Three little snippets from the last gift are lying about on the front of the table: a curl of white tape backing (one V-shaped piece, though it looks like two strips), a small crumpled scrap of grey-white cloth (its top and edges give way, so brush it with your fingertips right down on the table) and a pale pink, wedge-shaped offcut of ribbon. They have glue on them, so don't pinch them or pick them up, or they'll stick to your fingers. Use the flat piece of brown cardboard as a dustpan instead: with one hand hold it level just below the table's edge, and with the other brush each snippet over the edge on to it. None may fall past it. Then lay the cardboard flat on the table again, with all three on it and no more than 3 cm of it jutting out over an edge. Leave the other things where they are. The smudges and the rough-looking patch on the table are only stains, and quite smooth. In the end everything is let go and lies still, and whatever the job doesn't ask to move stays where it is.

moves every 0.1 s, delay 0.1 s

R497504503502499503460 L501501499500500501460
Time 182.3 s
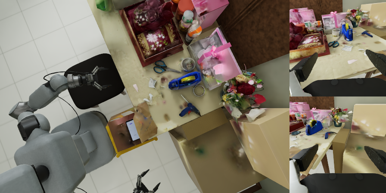C586 R513751150574526563565501424101e376763075 L445754299594530517518502402101e300762241

R495508505504499505460 L502502499499499502460
R491515509507498510460e498489490 L504503498499499502460e492488515
R488521513510497513469e498485485 L506504496499499503460e489483520
R486527514510496514480 L506510494499499505469
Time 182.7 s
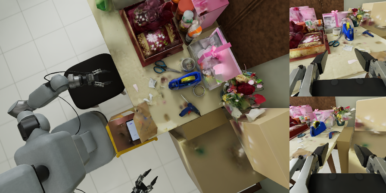C586 R510753153569527567566514426055e375761073 L446755299593532519520501402055e299761245

R486527514511496515490 L508509493498499505481
R485526514511496516500e501489489 L510508493498499506494e501490526
R486524514511497515500e504484483 L511507493498499507500e501486533
R485528513509497515500 L510511491498499508500
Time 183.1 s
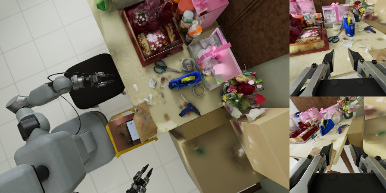C586 R504762159560528575564539434041e375758070 L449759298589540520522500403031e299757254

R485528514510496516500 L511510491498498507500
R486526515511496515500e509490488 L511511491498498507500e503470545
R487524514511497515500e511486484 L511512491498499507500
R484529514510496516500 L510512492498499508500
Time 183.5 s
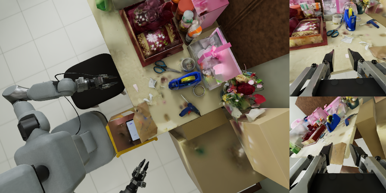C586 R499771166550526583557562446041e377755066 L453763295584550522526499404031e301748269

R485528514510496515500 L511511493498498507500e518476541
R486526514511496515500e516492489 L511510494499498507500
R486524514511497515500e520489485 L510512493498498508500
R484529514510496516500 L511510494498498507500e526475537
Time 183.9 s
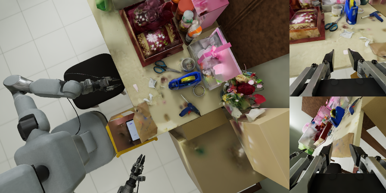C586 R493780172540521589545580461041e382753063 L457768292577559523530499405031e309740284

R484528515511496516500 L512510495498498507500e527467539
R486526514511496515500e521499495 L510511496498498508500
R486525514511496515500e525497492 L511510496499498507500
R485528514509496515500 L512509496499498506500e532497518
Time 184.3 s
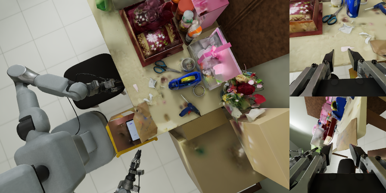C586 R487789178531513594528593478041e388753062 L461772290569568524533499406031e320732296

R485527515510496515500 L512510494497498506500e533503514
R486524516511496515500e522509504 L511509497498498507500
R488525516511497515500e526508503 L513509495498498507500
R496522524507497510500 L513507495498498506500e532505509
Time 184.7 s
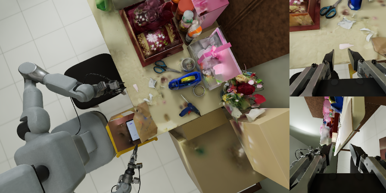C586 R481798184524503597508599494041e396757063 L464777288561576524537499407031e332736301

R503515529504498507500 L510506497499498505500e526498509
R507504522502499503500e522508507 L506504499499499503500
R507502517e524500500 L505503499499499502500
R506503516 L504503500
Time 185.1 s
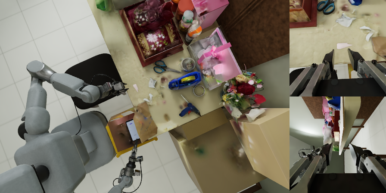C586 R482803193522500598500600500041e403762067 L467779286556580523539500408031e342737303

R506502517 L504503498499499502500e509487508
R506501513e515502503 L502503499e507480510
R505501510e518498500 L502501503
R503502508 L501502500
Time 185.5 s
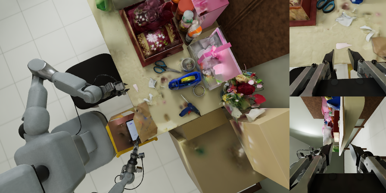C586 R485803199521500598500600500041e409763068 L468780286554581523540500408031e345734305

R503502508 Le504487506
R504502507 L501501500500500501500e505484507
R503501507e512498501
R503501507e514497499 L501501501
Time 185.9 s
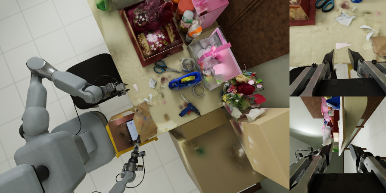C586 R486803201521500598500600500041e412763069 L469781285554581523540500408031e346730307

R501501504
R501501502 Le504486505
R501502500 Le504486506
hold
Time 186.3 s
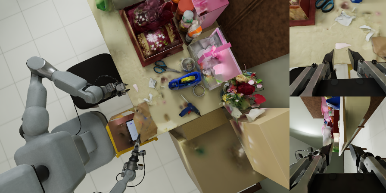C586 R487803203521500598500600500041e415763069 L469781285553581523540500408031e346729307

hold
hold
hold
hold
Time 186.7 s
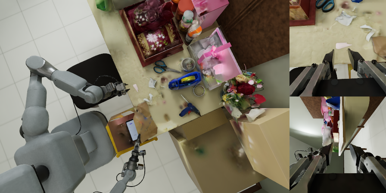C586 R487803203521500598500600500041e415763069 L469781286553581523540500408031e346727308

hold
hold
hold
hold
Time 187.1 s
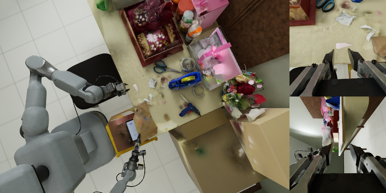C586 R487803203521500598500600500041e415763069 L469781286553582523540500408031e347727308

R500499500500500500460 L508506502499500502500
R500499500500501500460 L516512505
R499499500500501500471 L524518508499499503500
R498498500500500500491e506495497 L527522508499499504500e531505501
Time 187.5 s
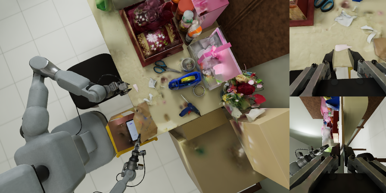C586 R487804203522501598500600499009e415763069 L472783286552582522540500408031e350729308

Re508495496 L529522509498500504500e532499502
L525524510499500503500
L522528509499499503500
L516526505499500503500
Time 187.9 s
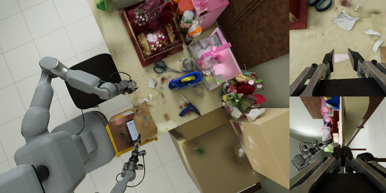C586 R487803203522501598500600499003e417761068 L484793290548585521540500408031e362732307

R491496496 L507521503e511493502
R482493491e498484485 L501520502e504487505
R471494489e493482483 L498513502
R465497490 L498505501
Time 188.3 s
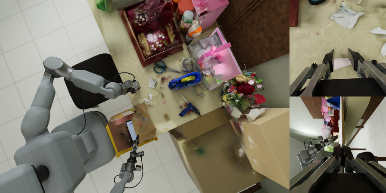C586 R483802201522501598501600499003e415758065 L487802290546587520540500408031e366731307

R461499491
R476498494 Le503487504
R477498503501498501498 Le504484505
R472498510
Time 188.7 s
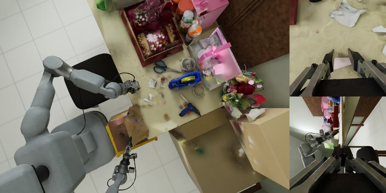C586 R470801198521501598500600499003e411753060 L486802290546587520540500408031e366729308

R464499513501498500498
R473499509
R478502513500499501498e487507505 Le504485504
R475504519500499500498e485513509 Le505483505
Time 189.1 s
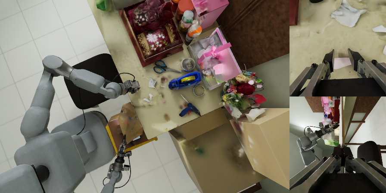C586 R459802203519500598500600500003e407754061 L486802290546587520540500408031e367728309

R471503523501499501498
R481503515
R486506519
R488512526
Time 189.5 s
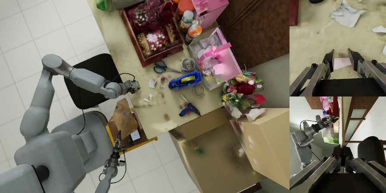C586 R451803210518500598500600500003e403759064 L487802290546586520540500408031e368725309

R486515531 Le504487503
R492512521 Le505486503
R492511521
R490514526
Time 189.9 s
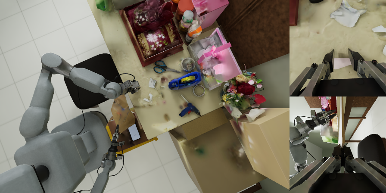C586 R446808221518500598500600500003e399767073 L486802290546586520540500408031e368721310

R486515532e488521528
R492512521e491514520
R499508523 Le504489502
R505507530 Le504488502
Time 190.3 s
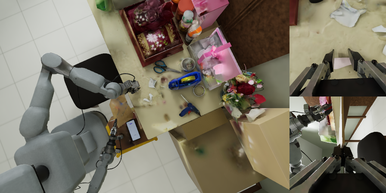C586 R442813231518500598500600500003e396774082 L486802290546587520540500408031e369721310

R504504534
R507503530
R509502525
R510500522
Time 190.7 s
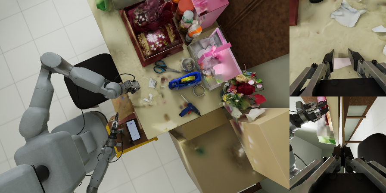C586 R444814242518500598499600500003e397779091 L486802290546587520540500408031e369719311

R508501517
R505501512 Le504491501
R504501510 L500503500e504491501
R503501509 L500504501
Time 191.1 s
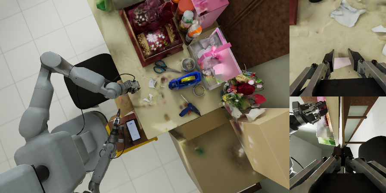C586 R448814249518500598500600500003e399782097 L486802290546587520540500408031e370717311

R503500509 L500505501
R503501508 L501504501
R502501507 L500505500
R502501507 L500506500
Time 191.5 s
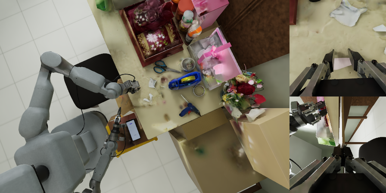C586 R449814253518500598500600500003e400783100 L487803290546586520540500408031e370716311

R502501506 L500505500
R501500504 L499504500e504494501
Re507500499 L499504500e503494501
Re506500499 L498504500
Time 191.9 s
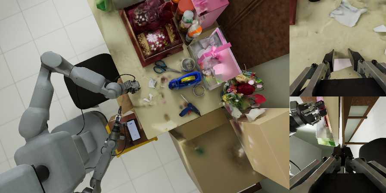C586 R450814254518500598500600500003e401784102 L487804290547586520540500408031e371716311

L498504500
L498504500
L498504500
L498504500
L498504500
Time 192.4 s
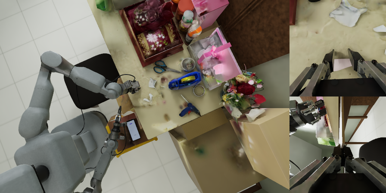C586 R450814255518500598500600500003e402784101 L487804291547586520540500408031e371715311

L498504500
L498504500
L493502497
L488499495
L481500492
L480500490
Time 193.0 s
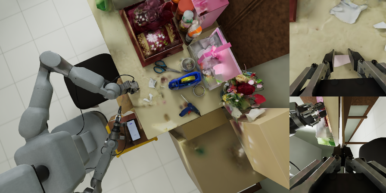C586 R450814255518500598500600500003e403784101 L484804290546586520540500408031e369715311

Re507499498 L475500488
Re508499497 L472500486
L472500485
L475500485
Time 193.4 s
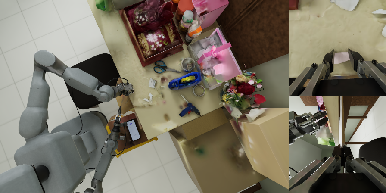C586 R450814254518500598500600500003e404784101 L476804286546586521540500409031e363714312

L476501487
L477501488
L475501488
L474502487
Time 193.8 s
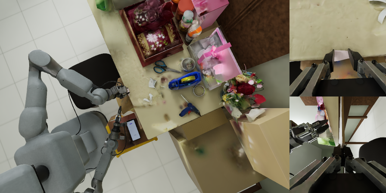C586 R450814255518500598500600500003e404784101 L465803282546586521540500408031e356713312

L484487489
Re507499498 L496471492500501500500e491497499
Re507499498 L506470497e494499500
L520485497500503498500
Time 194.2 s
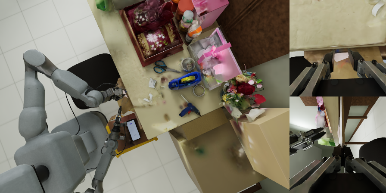C586 R450814254518500598499600500003e405783100 L460797278545587520540501408031e352712312

L531496496499506500500
L540495498500507500500
L529495502501504499500
R496500498 L529496500500504499500
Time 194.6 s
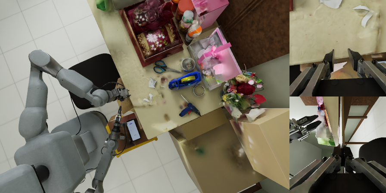C586 R450814255518500598500600500003e406783100 L470795276547587516532501405031e359713312

R493500496 L534498498500505499500
R490500495 L540496499500506499500
R492499496 L528497501500504499500
R501499491 L529497502500503499500
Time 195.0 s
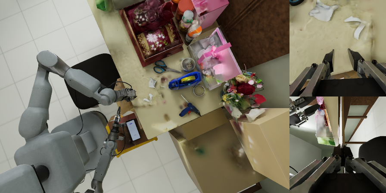C586 R448814253518500598500600500003e405783098 L482795275548587512524500403031e369715312

R509499485 L534498499500505500500
R513500481 L541497499500506499500e533491496
R510499486 L530496502501504499500e524487498
R509499489 L527498503502504500500
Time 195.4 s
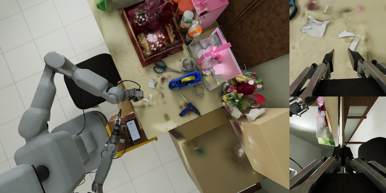C586 R450814248518500598500600500003e406781095 L495795273549587508517499401031e378714310

R509498490 L533499499501506500500
R511499488 L538499499500506499500
R508498491 L527499503500503499500e523483495
R504498496 L522503503500502500500e522480495
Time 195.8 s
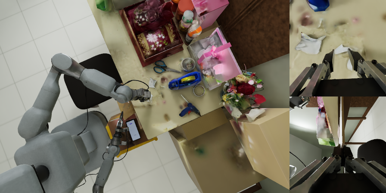C586 R454814244518500598500600500003e407780092 L507795271550587504509499400031e388712308

R501498499 L521505503502504500500
L520507502501503500500
L516506502500502500500
L512505502e515483494
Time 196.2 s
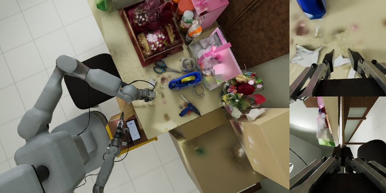C586 R454814243518500598500600500003e408780091 L514797271550587502504499400031e395709306

L505507502e513479496
L502506505
L500506504
L501506502
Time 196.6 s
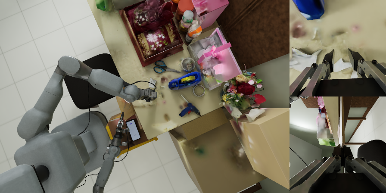C586 R454814243518500598500600500003e408780091 L517800271550587501504499400031e399704304

L501507501e507488497
L500508501e508485496
L500502503
L501499503
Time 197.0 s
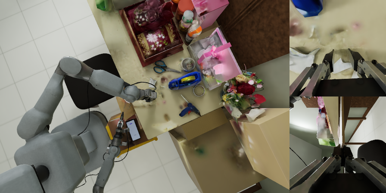C586 R454814243518500598500600500003e408779091 L516803271550587501503499400031e401702303

L502498502
L502498502
L502498502
L502498502
L501498501
hold
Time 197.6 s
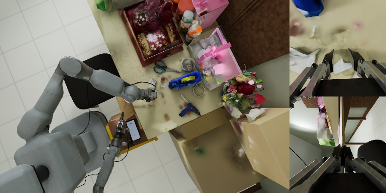C586 R454814243518500598500600500003e408779091 L517803271550587501504500400031e401701303

hold
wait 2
L499502499
L498505499
L492505497
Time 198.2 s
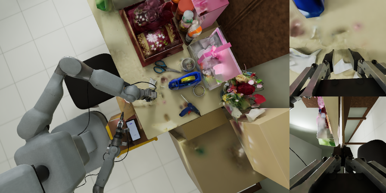C586 R454814243518500598500600500003e408779091 L517803271550586502504500400031e401701303

L486503495e496490502
L480502493e492488504
L476501492
L471501489
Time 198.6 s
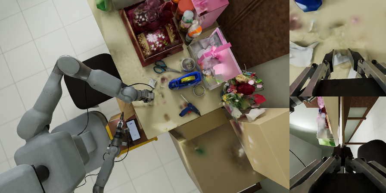C586 R454814243518500598500600500003e408779091 L512804270551586502504500400031e399698304

L468501486
L466501485500498501500
L466501485500495501500
L466500483500493500500
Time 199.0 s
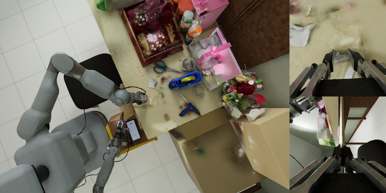C586 R454814243518500598500600500003e408779091 L500804266550586504507500400031e392698307

L465501484500491500500
L467502483499491501500
L471501484499492501500e492512503
L476500486499493500500e493514502
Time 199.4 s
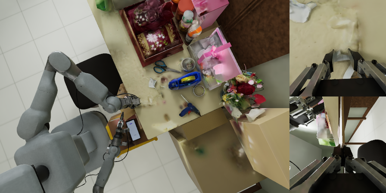C586 R454814243518500598500600500003e408779091 L487804262549586511521501402031e388700308

L477501485499493500500
L478500486499493500500
L478500486499493500500
L476500486499495500500
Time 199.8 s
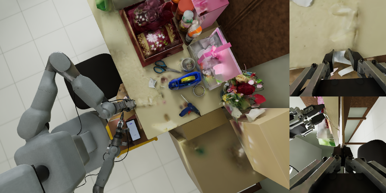C586 R454814243518500598500600500003e408779091 L478804258548586517532500405031e387703309

L474500484500498501500
L486486492
L499472500e487496504
L508469505e487497504
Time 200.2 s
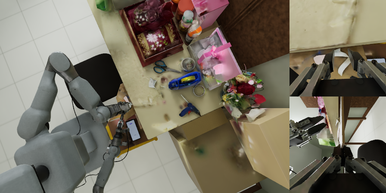C586 R454814243518500598500600500003e408779091 L470803254545587518535501407031e386704309

L517484511
L524495518499501499500
L531497527
L522497521501500499500
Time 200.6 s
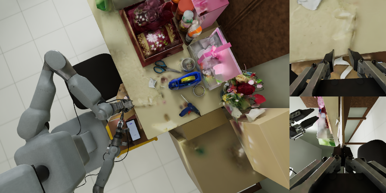C586 R454814243518500598500600500003e407779091 L477795259547587517534500406031e383702310

R496500497 L523497520
R492500494 L527498521500501500500
R490501493 L531498527500501500500e502505499
R493500496 L522497521e501507500
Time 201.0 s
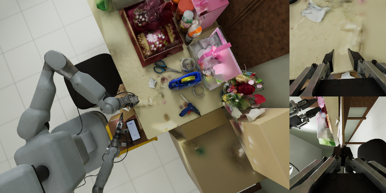C586 R453814241518500598499600500003e407779090 L487795267547587516532500405031e384702310

R489500493 L522499520
R485500490500501499498 L526500521500501499500
R480502488 L530499527
R485501492 L521499520
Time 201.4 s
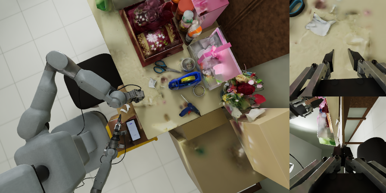C586 R449814238519500598500600500003e404777087 L496795274547587515531500405031e386703309

R488498492500501501498 L522497520500500500500
R489494490 L526498522
R486493488 L531497529501501499500
R491494491 L522498521
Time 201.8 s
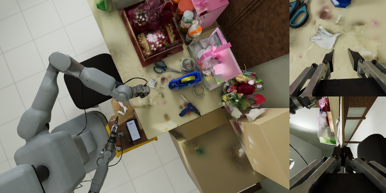C586 R443813234520500598499600500003e401775083 L505795282547587514530500404031e390703308

R498489494e493495493 L521498520
R504483494e495494492 L526498521
R506480493 L530498527500501500500
R504486495 L522498522e515490493
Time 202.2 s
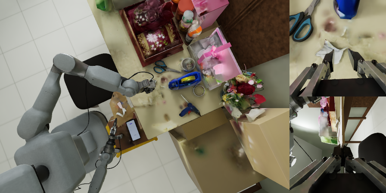C586 R442809232520500598499600500003e399772079 L513795288548587514528500404031e394703306

R506492499 L517502520e515490493
R508497500 L515507517
R509498501 L513509517
R508499501 L510508513501500500500
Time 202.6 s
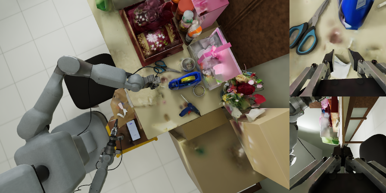C586 R445805230520500598499600500003e400771078 L522796295548587513527499404031e400700303

R506499501 L507507509e510493494
R504500500 L502509505e509491495
R502501500 L500507505
L499508503
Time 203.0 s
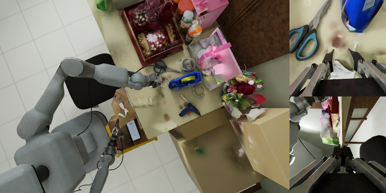C586 R447804230520500598499600500003e401771078 L525799298549586513527500404031e404699301

L500508500
L499510500
L498510500e506494497
L499506501e505492497
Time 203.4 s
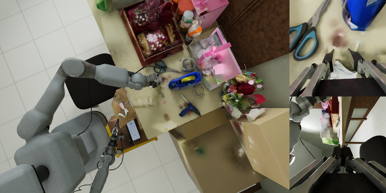C586 R447804231520500598500600500003e401771078 L525801299548586514527500404031e405700301

L499501502
L501499502
hold
hold
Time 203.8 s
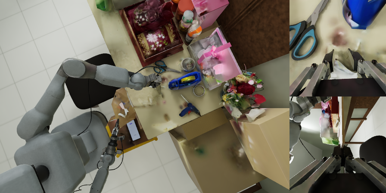C586 R447804231520500598500600500003e401771078 L525803299548586514527500404031e406698300

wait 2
R500501500500501500498 L499502500500500500494
R500503500 L498505499500500500494
R500502500 L492504498
L485503496
L480501494e488491506
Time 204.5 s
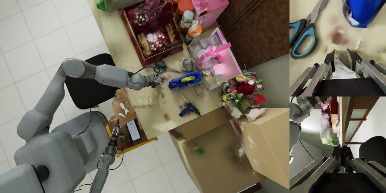C586 R447805231520500598499600500003e401771078 L523804298548586514528500404025e405698301

L478501492e486490507
L472501491500499501500
L468501490500497501500
L467501486500496500500
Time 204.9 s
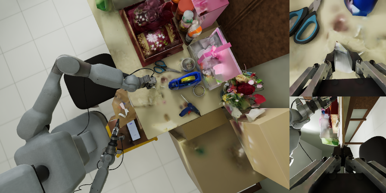C586 R447805230521500598500600500003e401771078 L514804297548586515530500405025e399695304

L467501484499494500500
L467501483499494501500
L467501482499494501500
L467501481499497500500e477509508
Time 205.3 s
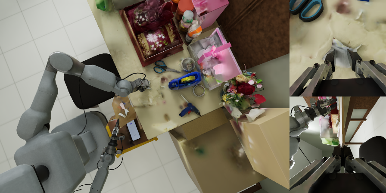C586 R447805230521500598500600500003e400771078 L501804293546586520539500408025e391695307

L467500481e475510509
L468500481
L469500481
L468501482
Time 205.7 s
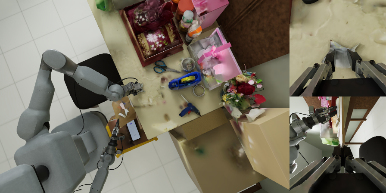C586 R447805230521500598500600500003e400771078 L488804287546586520541500409025e382697310

L468500483
L468500483e477508504
L468500483e476510504
L470500483
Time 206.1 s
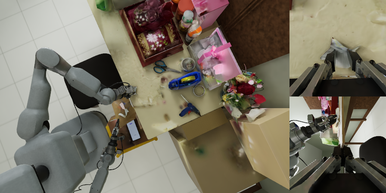C586 R447805230521500598500600500003e400771078 L476804282546586521540500409025e374698312

L472500483
L475502486
L476504487
L477503489
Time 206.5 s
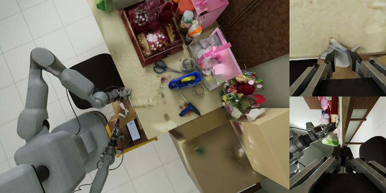C586 R447805230521500598500600500003e400771078 L466804276547586520540500408025e366700313

L476503488
L476502488e484509500
L475501487e483509500
L483485490
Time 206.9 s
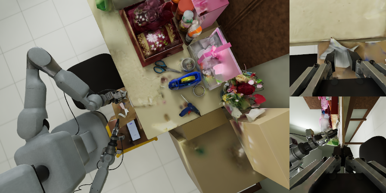C586 R447805230521500598500600500003e400771078 L457805273546586520540500408025e361701313

L491470493
L500469498
L501471507501502498500
L499470517501503497500
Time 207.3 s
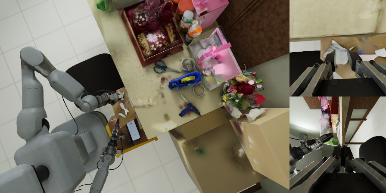C586 R447805230521500598500600500003e400771078 L453796271545587520539500408025e353700313

L500466522501502496500
L501478514501501497500
L501483517501502497500
L497484526501505497500
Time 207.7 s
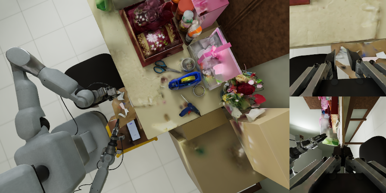C586 R447805230521500598500600500003e400771078 L452787278549585519536500407025e340699310

L497481536502504495500e452507484
L498487527502501496500
L496489523501502497500
L497488523501504497500
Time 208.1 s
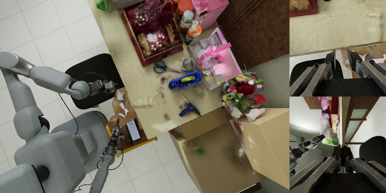C586 R447805230521500598500600500003e400771078 L451782288554583518532500405025e327701306

L497487528501501497500
L498489522501501498500
L499490518501502498500
L500493512
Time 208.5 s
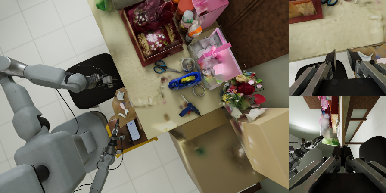C586 R447805230521500598500600500003e400771078 L450778296557581515526499404025e318702302

L499494510
L499494509501501499500
L500494510
L499495510501500499500
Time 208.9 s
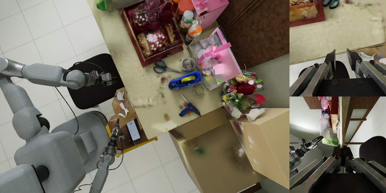C586 R447805230521500598500600500003e400771078 L450776299558580514525499403025e316702301

L500494509
L499494509501501498500
L500495507
L499498505e499494499
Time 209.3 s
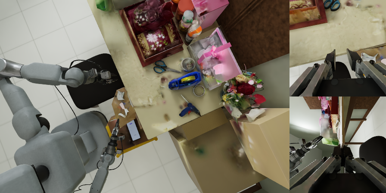C586 R447805230521500598500600500003e400771078 L449775302560579514523500403025e314702299

L500498503e501494501
hold
hold
hold
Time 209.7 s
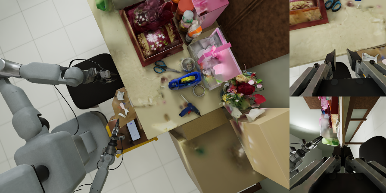C586 R447805230521500598500600500003e400771078 L449775302560579514523500403025e313701299

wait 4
R499493497
R499486494
R511486486
R523490481
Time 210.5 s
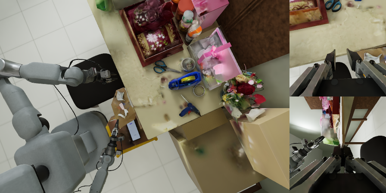C586 R447802230521500598499600500003e400770077 L449774303560579514524500403025e313701299

R531496479
R532498481
R528501484
R528504483
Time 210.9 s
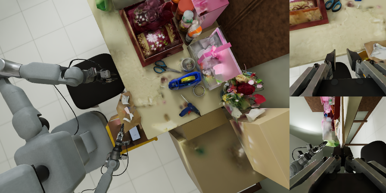C586 R458799222521499598499600501003e406766071 L449774303560579514524500403025e313701299

R530503481499499499498
R530503483
R531503484e507498499
R531503483e507499500
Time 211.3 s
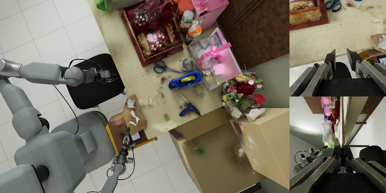C586 R469799215520500598500600501003e411764069 L449774303560579514524500403025e313701299

R530503484
R529504487
R528504490
R527504491
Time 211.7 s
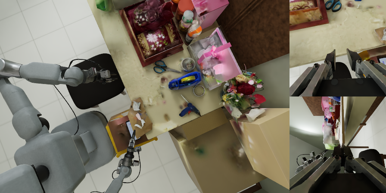C586 R479800210520499598500600501003e414763070 L449774303560579514524500403025e313701299

R522504495
R519504497
R517503498e516497502
R513502498e516496500
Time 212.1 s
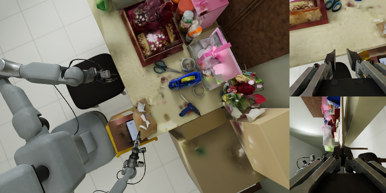C586 R488800209520499598500600501003e418764071 L449774303560579514524500403025e313701299

R509504498
R507504499
R505506499
R503508499
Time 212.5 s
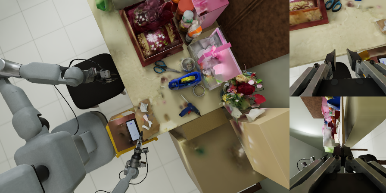C586 R492800208520500598500600500003e422763071 L449774303560579514524500403025e313701299

R502510499e510498501
R502508500e511496500
R501506499
R500503499
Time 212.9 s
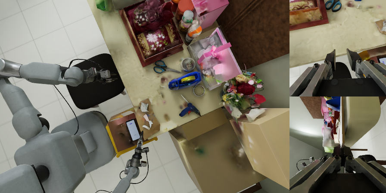C586 R492802208520499598500600501003e424763072 L449774303560579514524500403025e313701299

R501503498
R501503498
R501503498
hold
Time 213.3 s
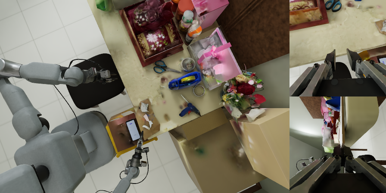C586 R492803208520500598500600500003e424763072 L449774303560579514524500403025e313701299

hold
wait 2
R499500500500499500528
R499500500500499500528
R500500500500499500523
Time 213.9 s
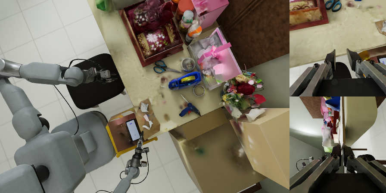C586 R492803208519500598500600500015e425763072 L449774303560579514524500403025e313701299

R500501500500500500507
hold
hold
hold
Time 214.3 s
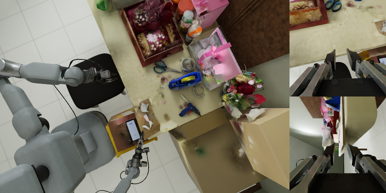C586 R493803208519500598500600500030e425762072 L449774303560579514524500403025e313701299

hold
R496500491
R492500482
R491500474
R491498474
R492499478
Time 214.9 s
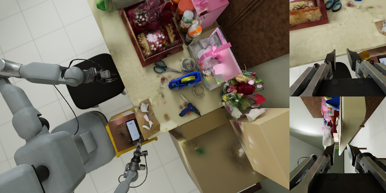C586 R489804201519500598500600500030e423758067 L449774303560579514524500403025e313701299

R494498483
R496498486e503487490
R499498492e505490494
R497500495
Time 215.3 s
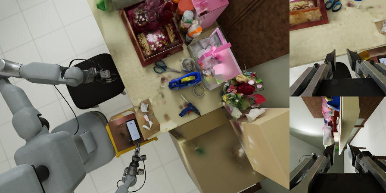C586 R487804194520500598500600500030e423753063 L449774303560579514524500403025e313701299

R497498494
R497498492
R497499493
R499498493
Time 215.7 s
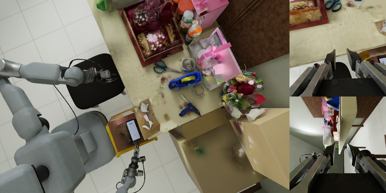C586 R485804191519500598500600500030e423751061 L449774303560579514524500403025e313701299

R499498493
R500498495
R500498498
R501497500
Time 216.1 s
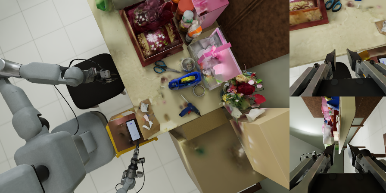C586 R485804189519500598500600500030e423749060 L449774303560579514524500403025e313701299

R501497500
R502497500
R502498500
hold
hold
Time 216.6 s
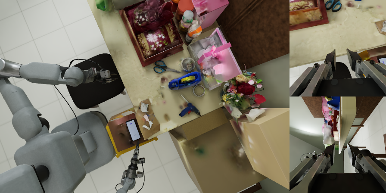C586 R485803189519500598500600500030e423749060 L449774303560579514524500403025e313701299

hold
hold
hold
hold
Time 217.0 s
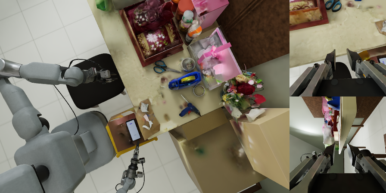C586 R485803189519500598500600500030e423749060 L449774303560579514524500403025e313701299

hold
hold
hold
hold
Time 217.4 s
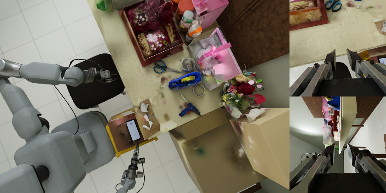C586 R485803189519500598500600500030e423749060 L449774303560579514524500403025e313701299

hold
hold
hold
hold
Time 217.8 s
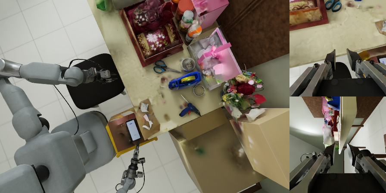C586 R485803189519500598500600500030e423749060 L449774303560579514524500403025e313701299

done
